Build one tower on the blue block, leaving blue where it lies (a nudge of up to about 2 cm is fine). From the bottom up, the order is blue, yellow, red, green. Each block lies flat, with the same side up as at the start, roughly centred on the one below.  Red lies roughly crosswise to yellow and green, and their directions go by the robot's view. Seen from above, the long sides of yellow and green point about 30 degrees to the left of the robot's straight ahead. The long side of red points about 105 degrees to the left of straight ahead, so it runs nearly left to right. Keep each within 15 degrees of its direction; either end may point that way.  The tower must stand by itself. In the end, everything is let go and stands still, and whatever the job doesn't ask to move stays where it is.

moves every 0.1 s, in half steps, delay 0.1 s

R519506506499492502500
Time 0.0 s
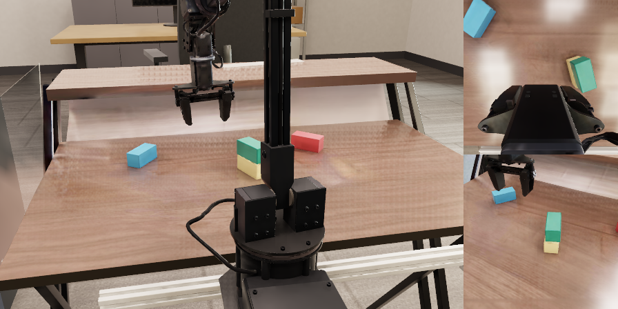C523 R491559426505600504404506474052

R537518506496480502500
R550522510495480503500
R555526511495482503500
R555528511495482503500
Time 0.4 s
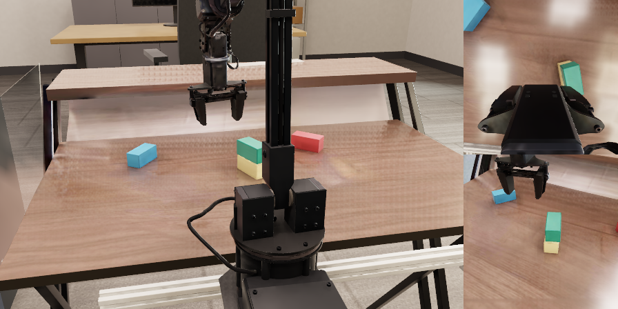C523 R498560428502600505408504462052

R555528511492482503500
R556536509493482502500
R555538511494482500500
R537534503494480500500
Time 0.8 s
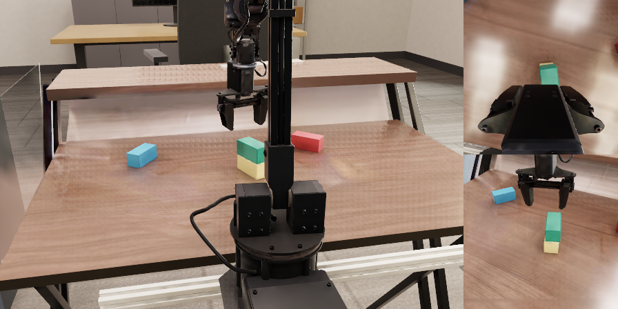C523 R508564431500600505414502450052

R523530499494480500500
R507518495496488499500
R500510494496496499500
R495508496496496499500
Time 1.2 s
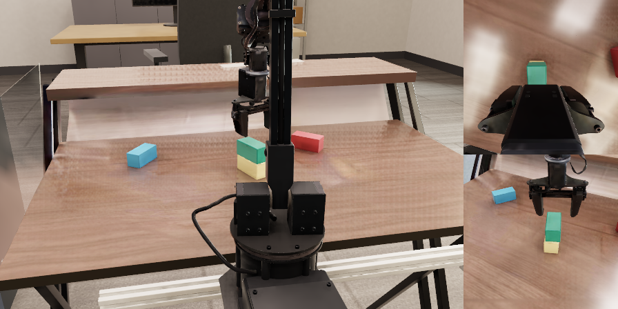C523 R512567432500600505419503442052

R497510495494496500500
R498510496494496500500
R498510496496496499500
R498510493494496498500
R498510493494498500500
R498510493494496500500
R498510493496496499500
R497510495494496500500
R497508495494496500500
R497510495496496499500
R497510495496496499500
R498510493493498499500
R497510495494496500500
R497510495494496500500
R495532493493496499500
R491552492493496499500
R491558492493496499500
R494558489493496499500
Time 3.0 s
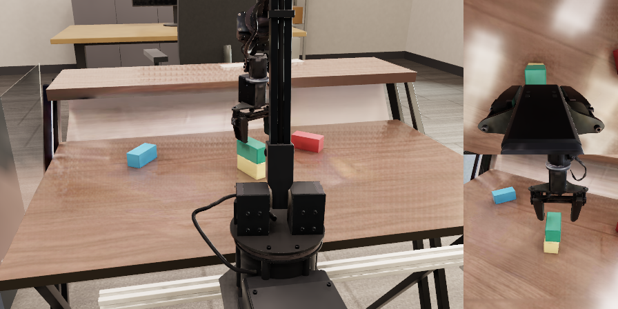C523 R512570433500600505419503442052

R495540490493496499495
R496528489493496499495
R494518492494496500462
R495516493494496500464
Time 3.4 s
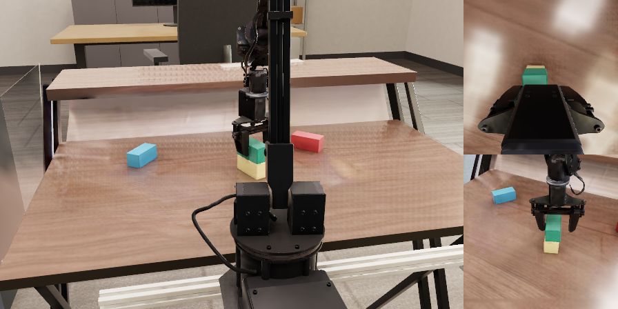C523 R512576433500600504419502442041

R495514493496496499478
R495512493496496499483
R494512492494496500483
R497514492493496499483
R497494492494496498490
R495472493496496499490
R470472500
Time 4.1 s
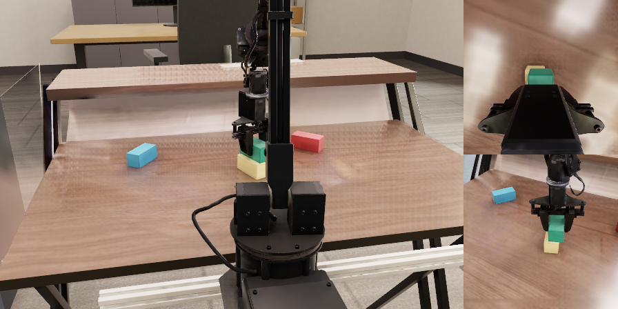C523 R512576432500600503419502442029

R445476508
R427500507496492499490
R420516506496492499490
R421532505496492499490
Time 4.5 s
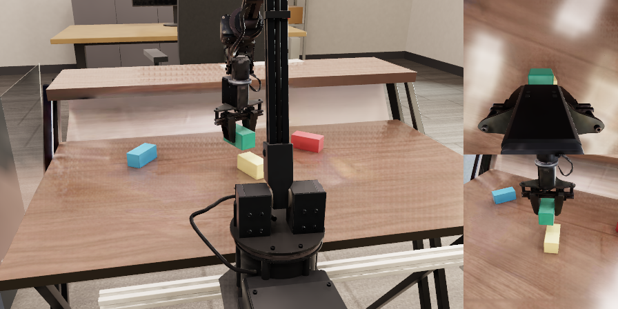C523 R503571435499600505418502443029

R425544503494492498490
R443550498494492498490
R459552498496492499490
R477542496494496498490
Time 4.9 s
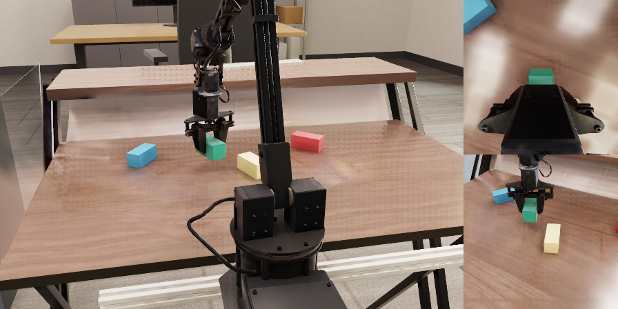C523 R492576436499600503419501442029

R487532494494496498490
R493516496
R497506497
R497504497
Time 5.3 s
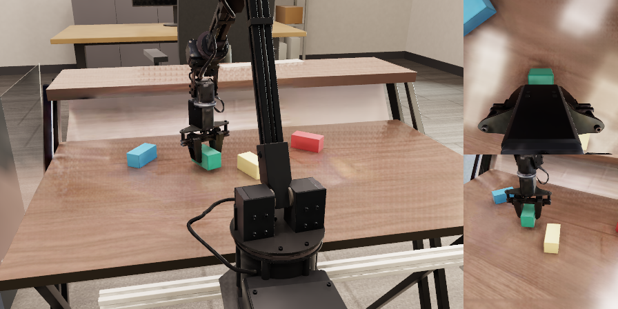C523 R489581436499600501419500442029

R497508495
R498508493
R497508495
R497508495
R497508495
R497508495
R497508495
R497506495
R498508493
R498506496
R495506496
R498506496
R497504497
R497504497
R498506496
R498504499
R497504497
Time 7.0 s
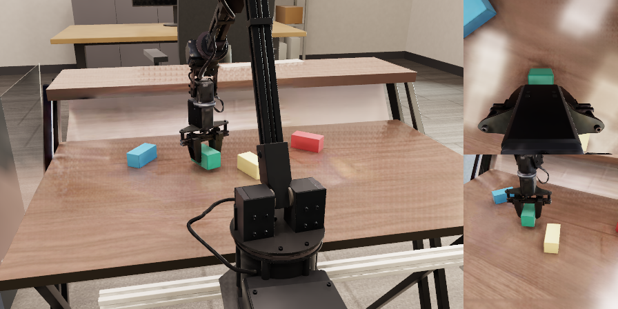C523 R489581436499600501419500442029

R498504499
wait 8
R500508500
R501518498
R500514497500500500515
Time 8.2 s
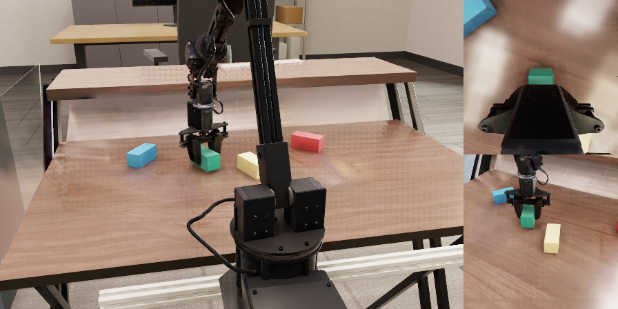C523 R489582436499600501419500441029

R498508499501500498515
R500484497500500500519
R501462498500500500510
R511446496500502500505
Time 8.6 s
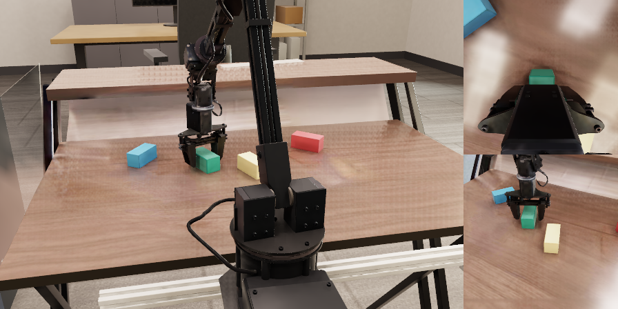C523 R489582436499600501419500441048

R522432496
R548448491
R573468490503504500500
R587488483500510500500
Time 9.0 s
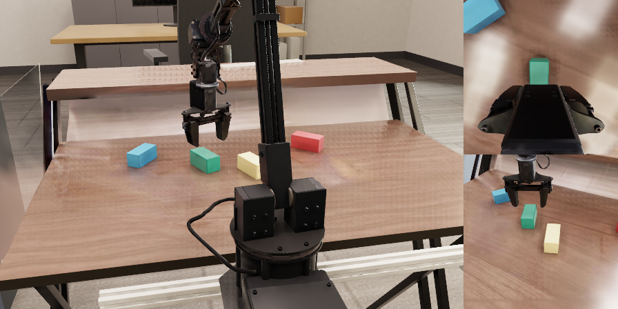C523 R491573436499600503421501439050

R589502477498508499500
R577514482500508500500
R564524485500508500500
R540524490500506500500
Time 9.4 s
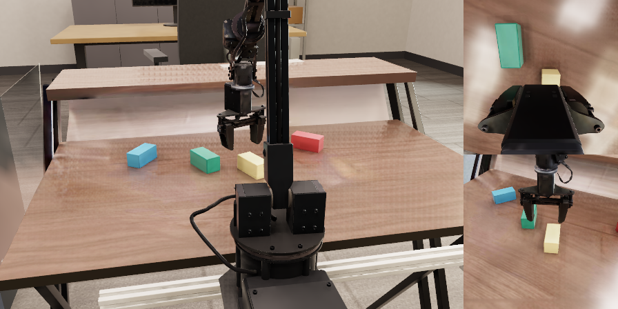C523 R507573431500600501418500443050

R524520491
R510508498
R506498500
R504498498
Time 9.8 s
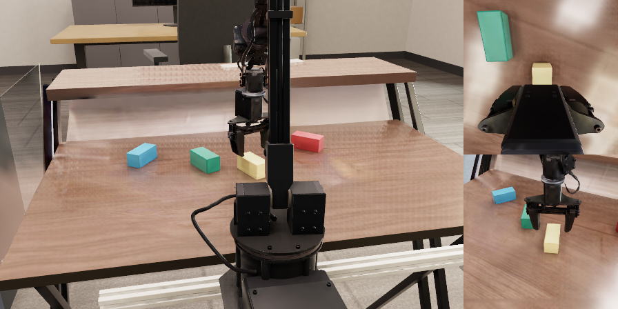C523 R511575431500600502417501444050

R505500497
R506500500
R506500500
R504500498
R505500497
R505500497
R504500498
R504500498
R505502497
R505502497
R504500498
R504500498
R504520495500504500500
R504540493
R504546493
R504544493
R502530494498502499496
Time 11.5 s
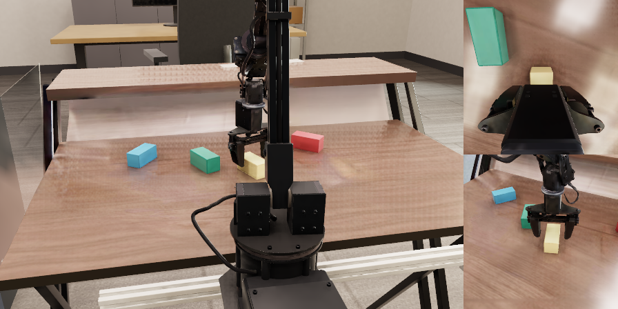C523 R511581431500600503417501444050

R502518494
R504510495499502502462
R504506495499502502464
R504504495500502500478
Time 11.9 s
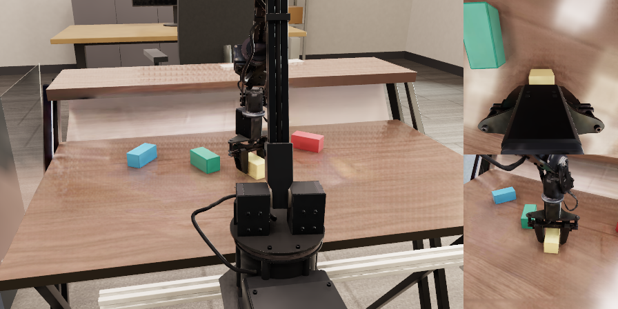C523 R511584431500600502417501444034

R504504495498502499484
R503504497500502500484
R504504495500502500484
R504484495
R504464495
R490442499499500502490
R476426506500498500490
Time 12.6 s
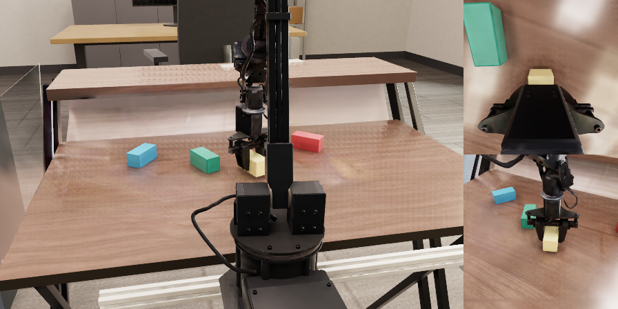C523 R511581430500600501417501444028

R436438518503496500490
R395456525503494500490
R374478525500492500490
R371492522500490500490
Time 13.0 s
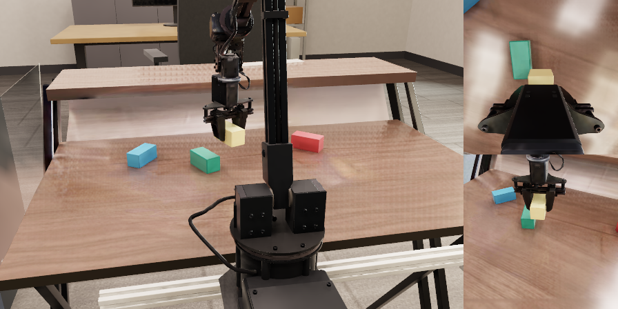C523 R500570434499600503417501444028

R374508519498490499490
R374512519498492499490
R389518517498492499490
R407522514497492497490
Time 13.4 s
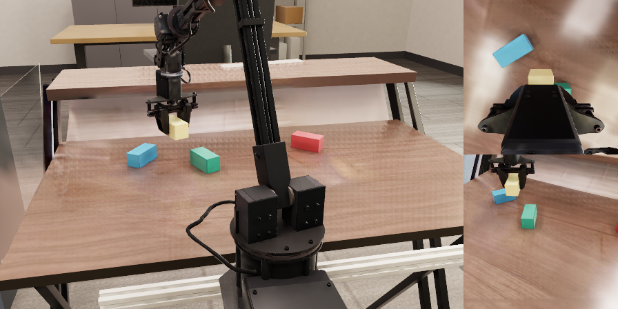C523 R472569440497600504420500440028

R434526508497494497490
R452530506498494499490
R476526500498496499490
R489518498498496499490
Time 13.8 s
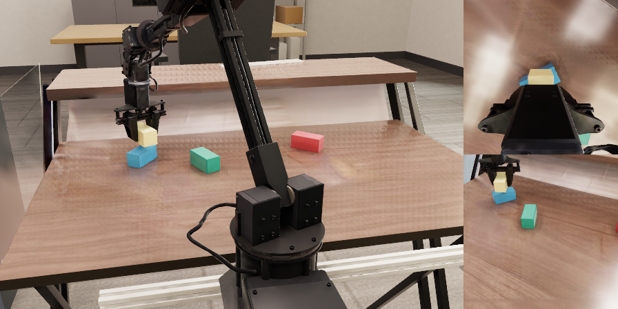C523 R460573442497600503423500436028

R497506500
R502498504
R502494504
hold
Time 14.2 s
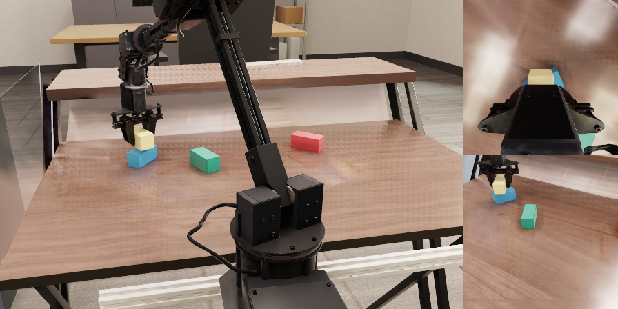C523 R458575442498600502424500435028

hold
hold
hold
hold
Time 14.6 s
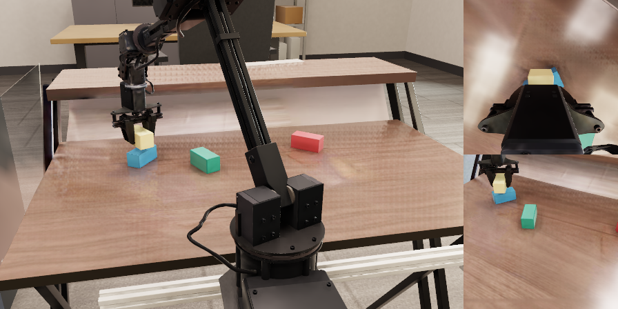C523 R458575443498600502424500435028

hold
R506504500
R508510499
R504516501
R503522500
R503516500501500498516
R503508500501500498516
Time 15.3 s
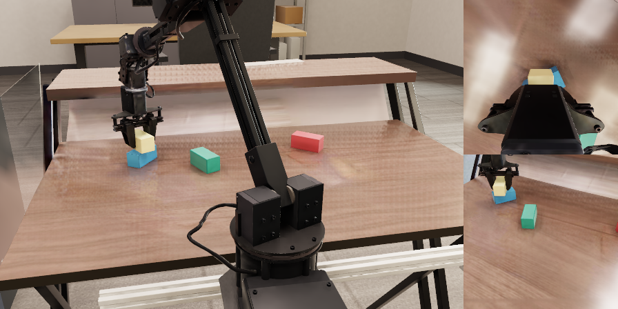C523 R458577442499600501424500435030

R502482501502500501520
R500462500502500501510
R507442504502496501505
R515422508502492501500
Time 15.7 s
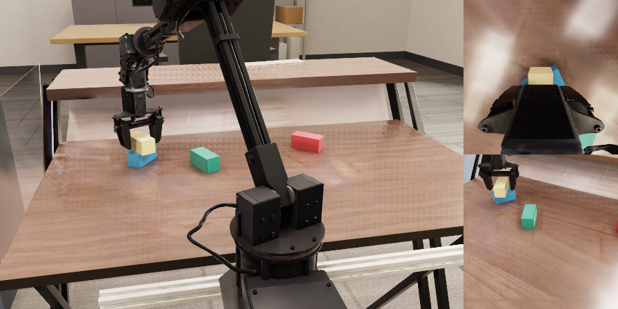C523 R459576442500600500424500435050

R552442517504492501500
R591472527503494503500
R617494531502496501500
R618502529502498501500
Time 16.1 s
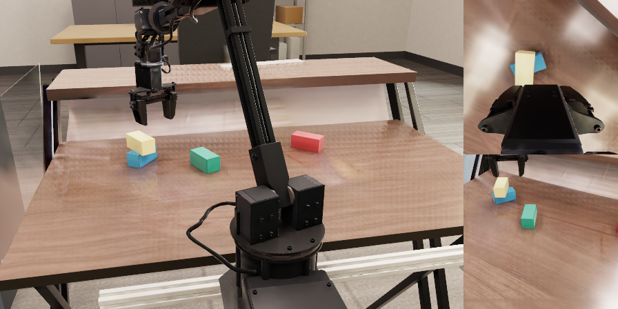C523 R469565444500600500430500428050

R614506528502498501500
R611506528502496501500
R612510527502496501500
R614512528503498500500
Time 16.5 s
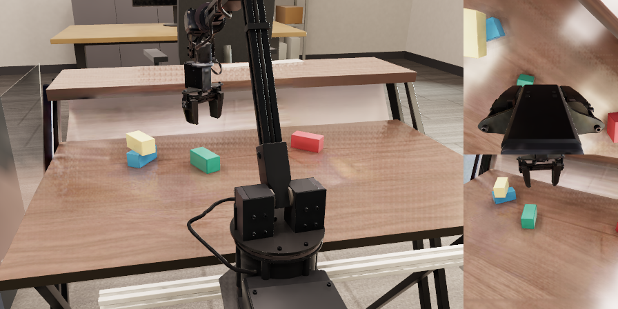C523 R491567449500600500435500424050

R614514525502498501500
R614516525502496501500
R614520525502498501500
R612520527502498501500
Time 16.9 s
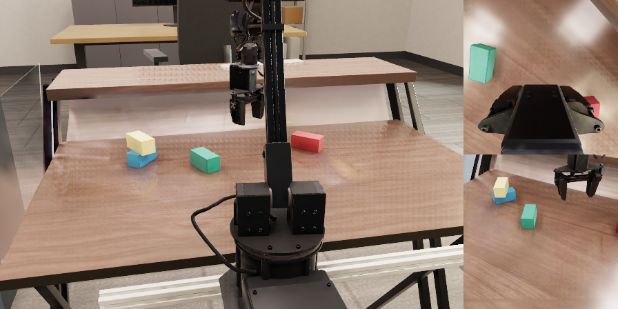C523 R510568453500600500439500421050

R611520526502496501500
R608524523502496501500
R589524517500496500500
R570522511500496500500
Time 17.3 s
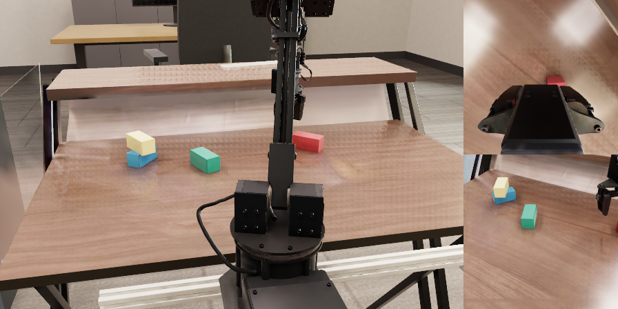C523 R533572460501600503444503417050

R543518506502494501500
R526514501499494502500
R513506501
R506496502
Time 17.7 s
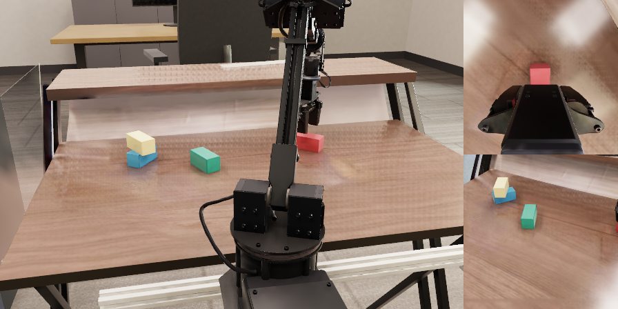C523 R540575461501600503448503415050

R503496500
hold
hold
hold
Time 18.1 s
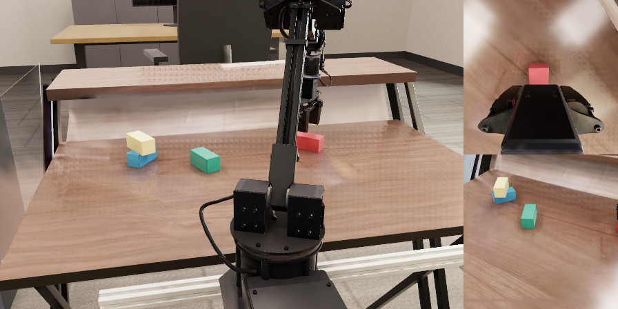C523 R540574461501600503448503415050

R502520494
R502540491
R501548490
R501548496
R501532498502500501496
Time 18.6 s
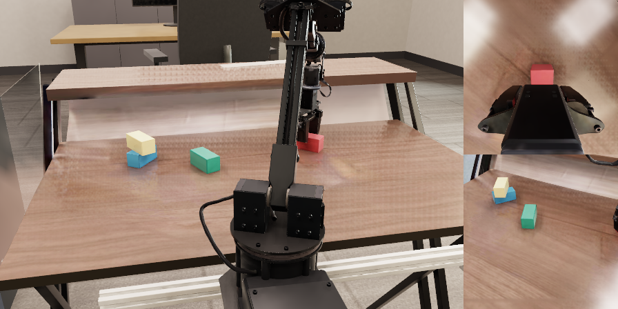C523 R540580460501600502448502415050

R500522500
R500510500502500501462
R501506498502500501464
R500504500502500501478
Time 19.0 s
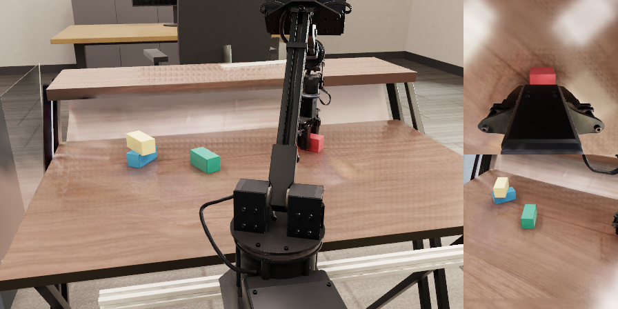C523 R540584460501600502448502414031

R500504500502500501484
R500504500502502501483
R500504500502502501483
R501486498
R500464500
R471456496502486501490
R443452489503474500490
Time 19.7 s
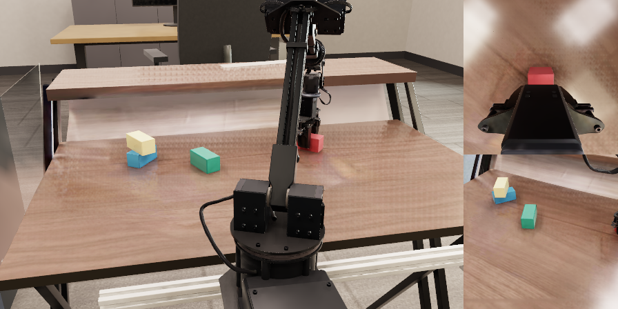C523 R540582460501600501450501414029

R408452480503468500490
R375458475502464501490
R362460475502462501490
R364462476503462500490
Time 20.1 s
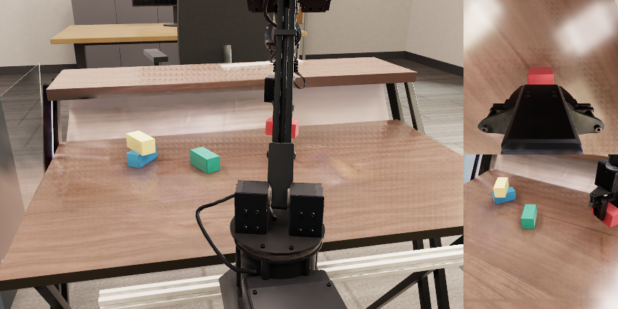C523 R524574456500600502467502406028

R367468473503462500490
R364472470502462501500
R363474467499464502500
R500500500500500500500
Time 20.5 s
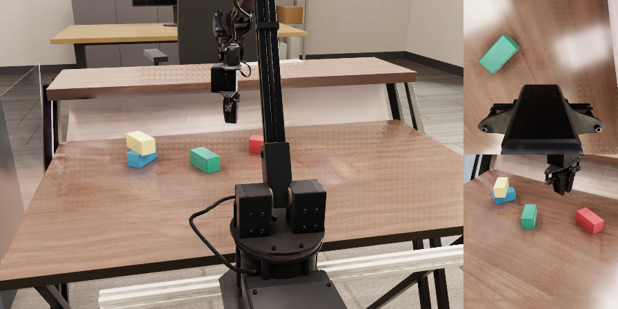C523 R498568451499600503492503400012

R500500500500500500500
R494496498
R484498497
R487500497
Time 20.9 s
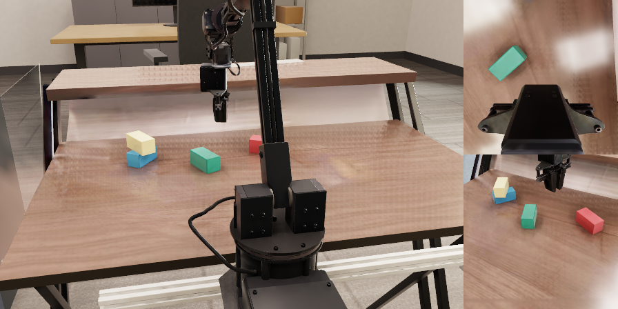C523 R496567450499600502494502400012

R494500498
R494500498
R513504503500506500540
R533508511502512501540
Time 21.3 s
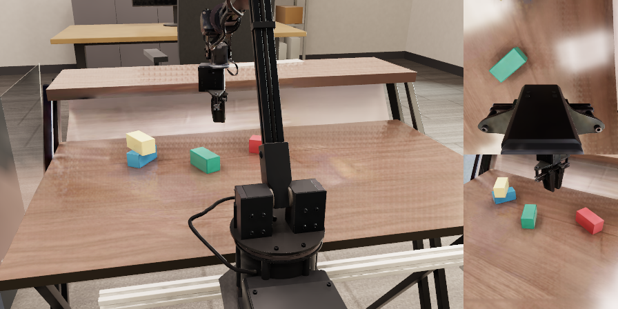C523 R496567450499600502494502400018

R546512511502514501526
R562514515502516501507
R565518514500516500500
R561520516502516501500
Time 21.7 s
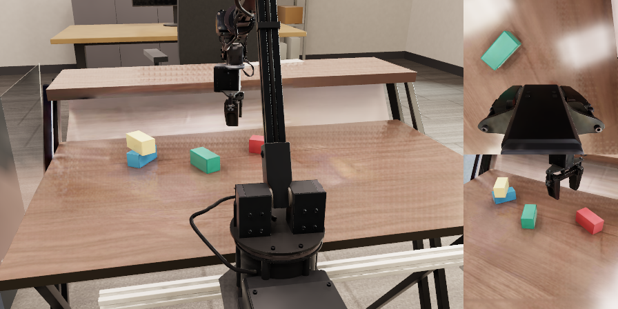C523 R504568452499600501486501401050

R558524516502516501500
R556524515503516500500
R540524509502516501500
R525518508502516501500
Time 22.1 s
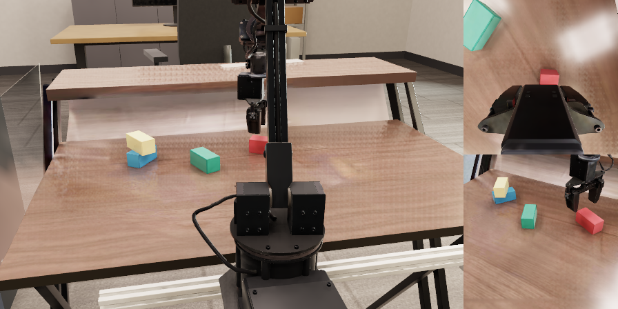C523 R515573454500600501476501403050

R509506505502510501500
R499496507
R498496506
hold
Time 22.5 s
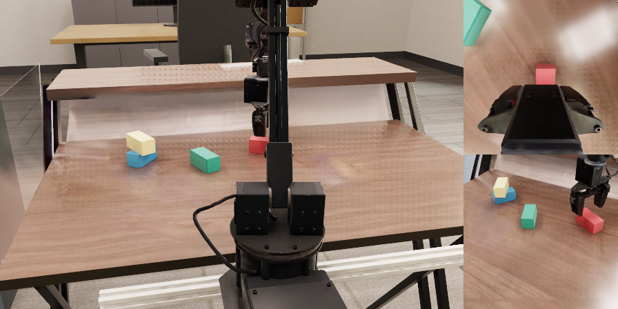C523 R517574454500600501473501404050

hold
hold
R503520503
R507540504503506500500
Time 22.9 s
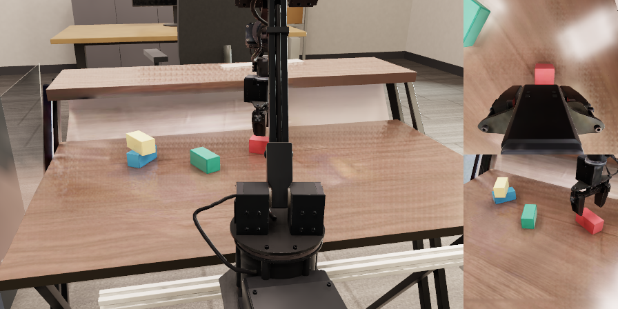C523 R517574455500600502472502404050

R506550502
R504550498
R503536497499500502496
R503522497
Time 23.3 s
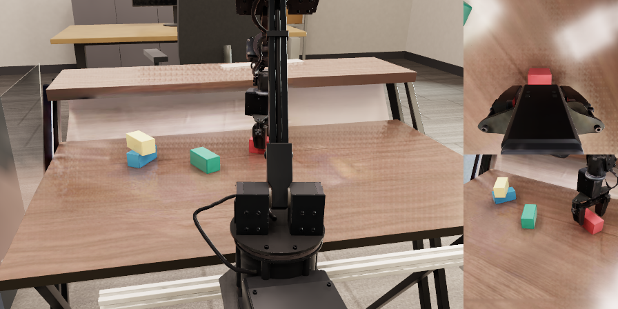C523 R518582456500600503470503405050

R500510497499502502462
R501504498500502500464
R501504498500500500478
R501504498500500500483
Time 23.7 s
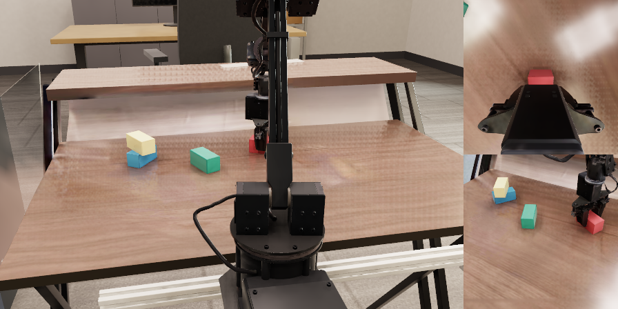C523 R518583456500600503470503405029

R503506500500500500483
R501504498500500500483
R501484498
R501464498
R473452495502488501490
R448448489502478501490
R421450484503472500490
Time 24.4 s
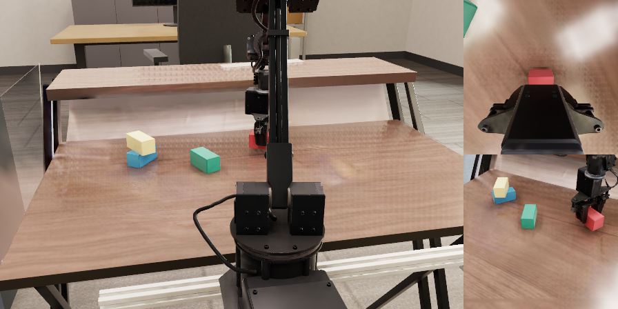C523 R517579455499600503472502404029

R394456478502466501490
R385462473500464500490
R388464473500464500490
R388468470500466500490
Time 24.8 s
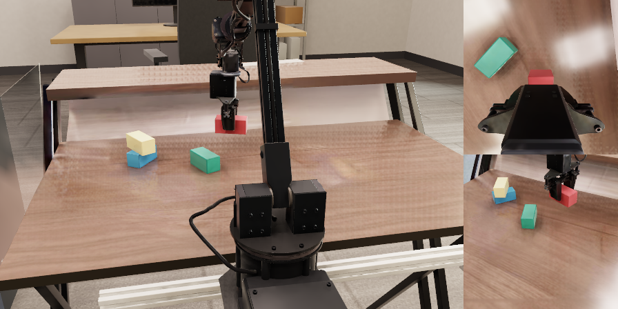C523 R501571453499600504488504401029

R389470472500466500490
R386472475503466500490
R388474473503468500490
R393488473500466500490
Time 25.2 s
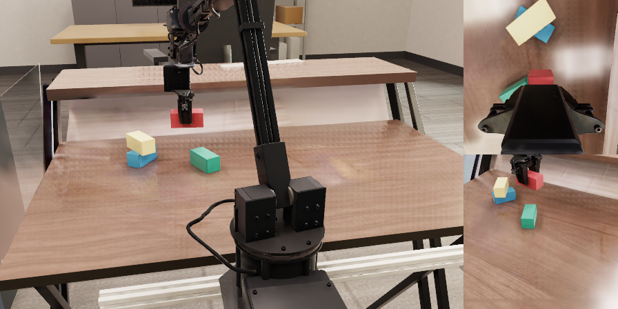C523 R477565447497600503512503401029

R401498474500466500490
R426516478498468499490
R446528482498466499490
R471524488500476500490
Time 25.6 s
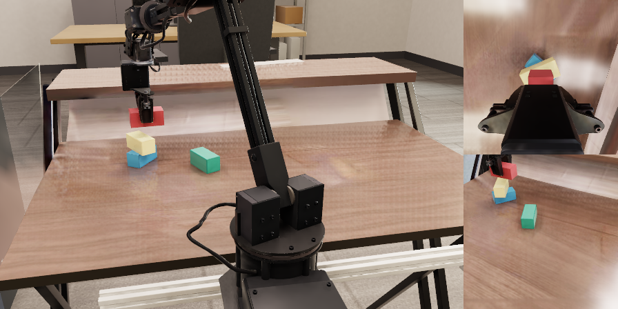C523 R461565443497600502532503405029

R485520492500486500490
R493506499501492498490
R496498502501494498490
hold
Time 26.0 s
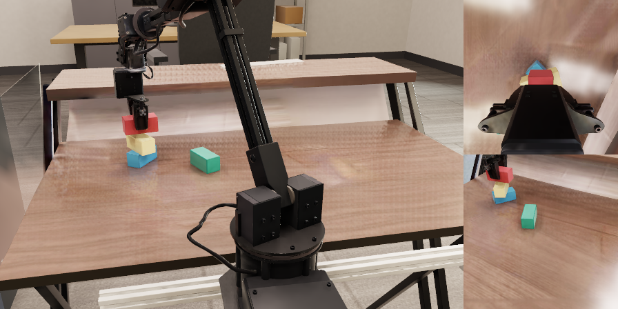C523 R459567442497600501539502408029

R496500499
R496500499
R496500499
R496500499
R496500499
R496500499
R496500499
R496500499
R496500499
R496500499
R496500499
R496500499
hold
R496500499
R494510498
R494522498
R494516498500496500516
R495508496500496500516
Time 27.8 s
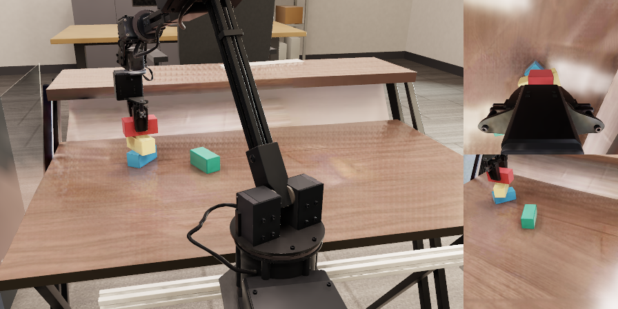C523 R458568443497600502539503408029

R495484496501496498519
R495464496501496498509
R504448495501512498505
R514436496503528500500
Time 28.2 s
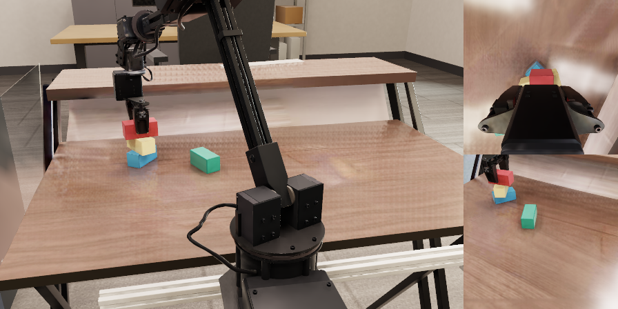C523 R458567442497600501538502408050

R535454496503546500500
R556480494503558500500
R569506491501562498500
R572520494501564498500
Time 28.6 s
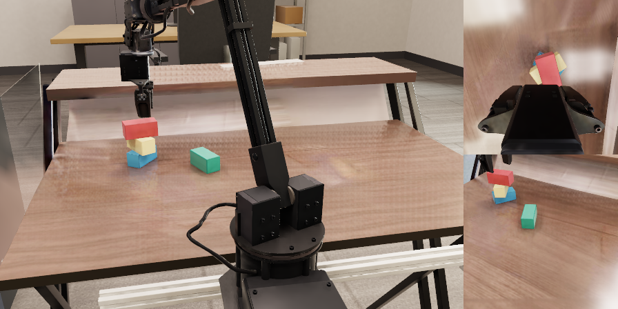C523 R463560440498600501512501401050

R568526496501564498500
R565530496501562498500
R563534495501562498500
R562538493501562498500
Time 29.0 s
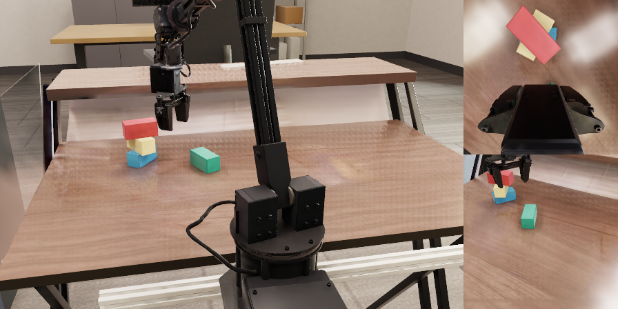C523 R476565438499600501465500406050

R556538494501560498500
R552538495501556498500
R537530498501540498500
R523520499500528500500
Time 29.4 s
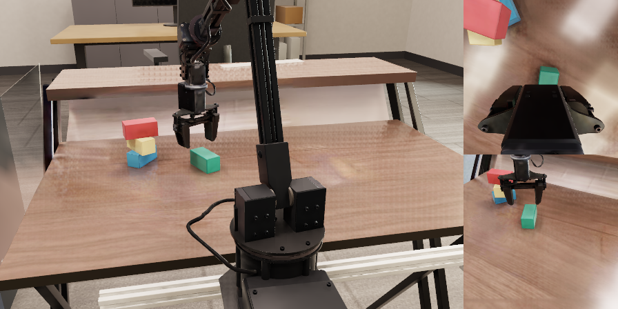C523 R486573436499600501428500431050

R508508499501514498500
R503498500
R502496501
hold
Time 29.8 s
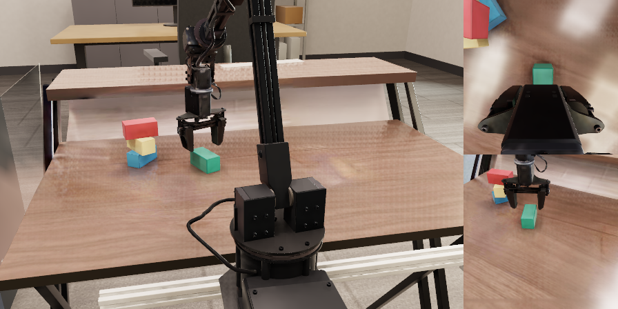C523 R488575436499600501420500441050

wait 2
R503518500
R504538498
R503544497
R504544495
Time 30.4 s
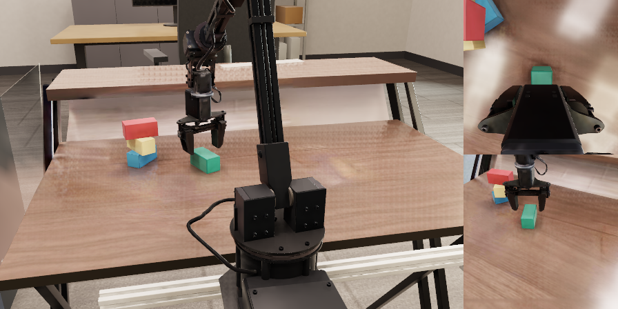C523 R488578437499600504420501441050

R504532498497500500496
R504520498
R503510500500500500462
R503504500500500500464
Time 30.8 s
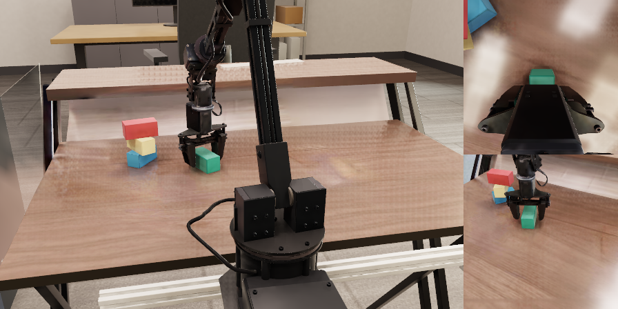C523 R489583437500600502419501441041

R504504498500500500478
R501504498500498500483
R501504498500500500483
R501504498500500500483
R503484500
R501464498
R498440499
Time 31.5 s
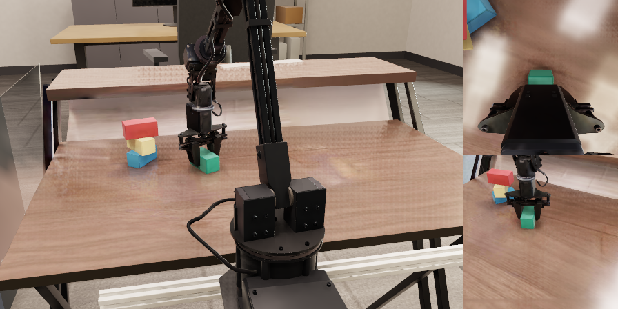C523 R489583437500600502419501441029

R496416502502496501490
R482408508504496501490
R471412509503496500490
R451424510
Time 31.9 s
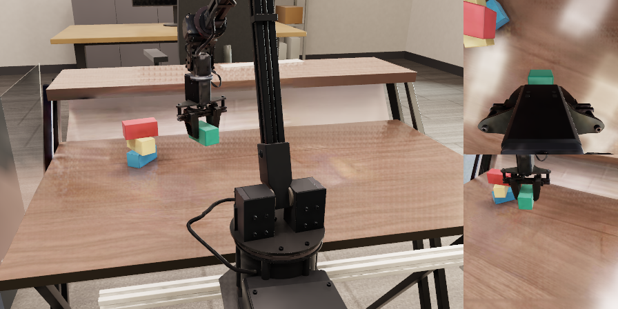C523 R488568437500600501420500441029

R435436510504494501490
R421458511502492501490
R414474510500492500490
R410502508498492499490
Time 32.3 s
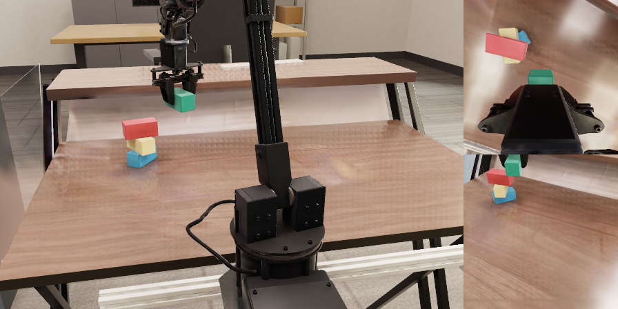C523 R476554440498600504421501439029

R408518507498494499490
R428530503498494499490
R449534500498492499490
R470528498498494499490
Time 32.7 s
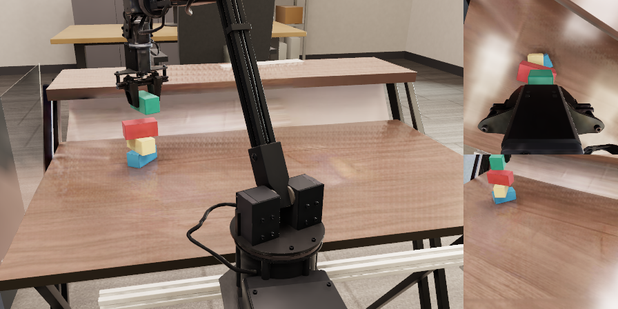C523 R462557441498600503422500437029

R486520498
R493506499
R496498502
R494498500
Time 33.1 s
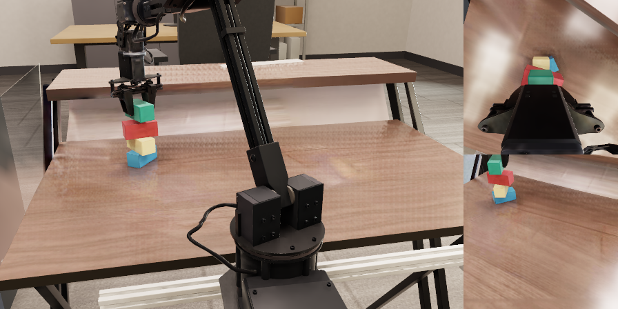C523 R459560441499600501423500436029

R494498500
hold
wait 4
R499512502
R499524504
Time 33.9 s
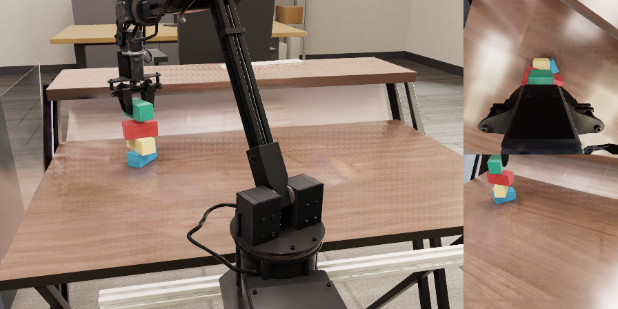C523 R459560442499600501424500435029

R500518503500498500515
R500508500500498500515
R503482500500500500519
R501462498500500500510
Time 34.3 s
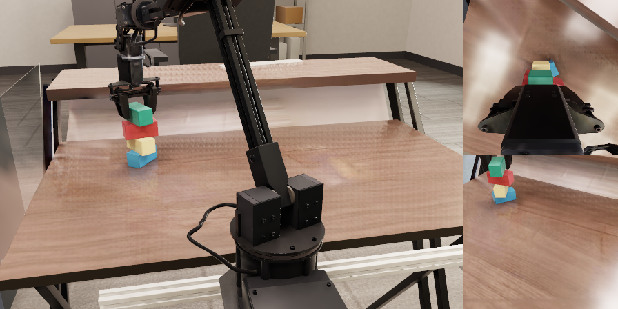C523 R458562442499600502424500435044

R505450494502498501505
R509444487
R516450476
R523460467
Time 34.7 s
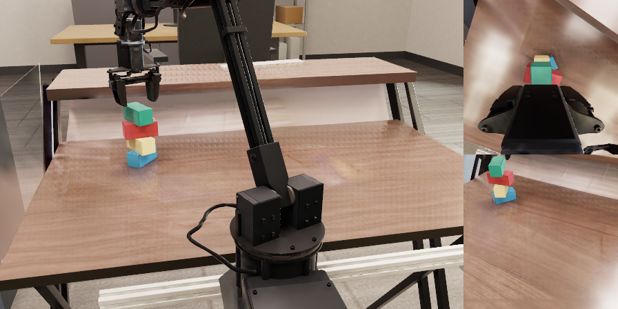C523 R459556441499600501424500435050

R519474469
R516484476
R511494488
R505496494
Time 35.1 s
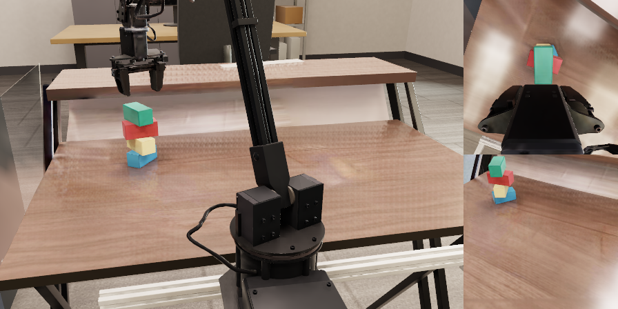C523 R462550436498600502424500435050

hold
hold
hold
hold
hold
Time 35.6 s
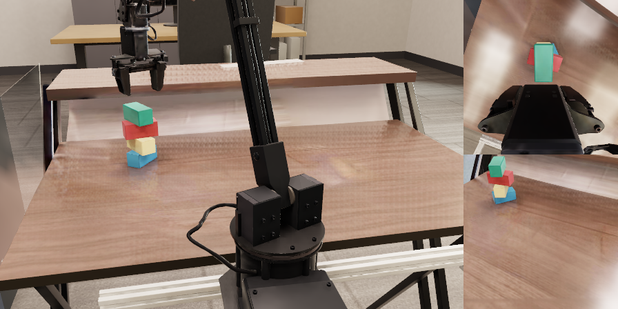C523 R463549435498600502424500435050

hold
hold
hold
hold
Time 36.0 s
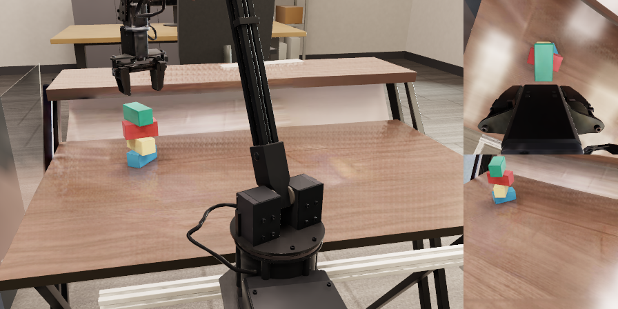C523 R463549435498600502424500435050

hold
hold
hold
hold
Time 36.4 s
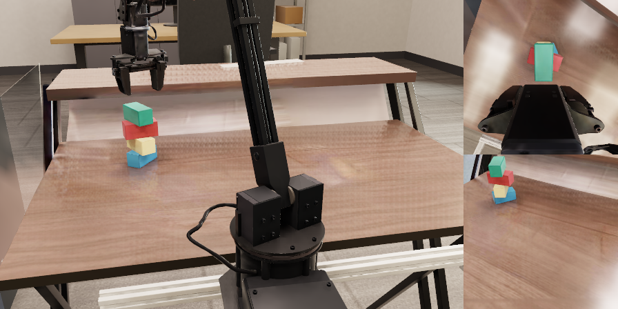C523 R463549435498600502424500435050

hold
hold
hold
hold
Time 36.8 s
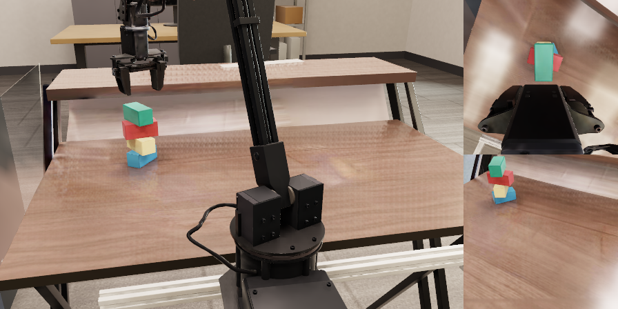C523 R463549435498600502424500435050

done
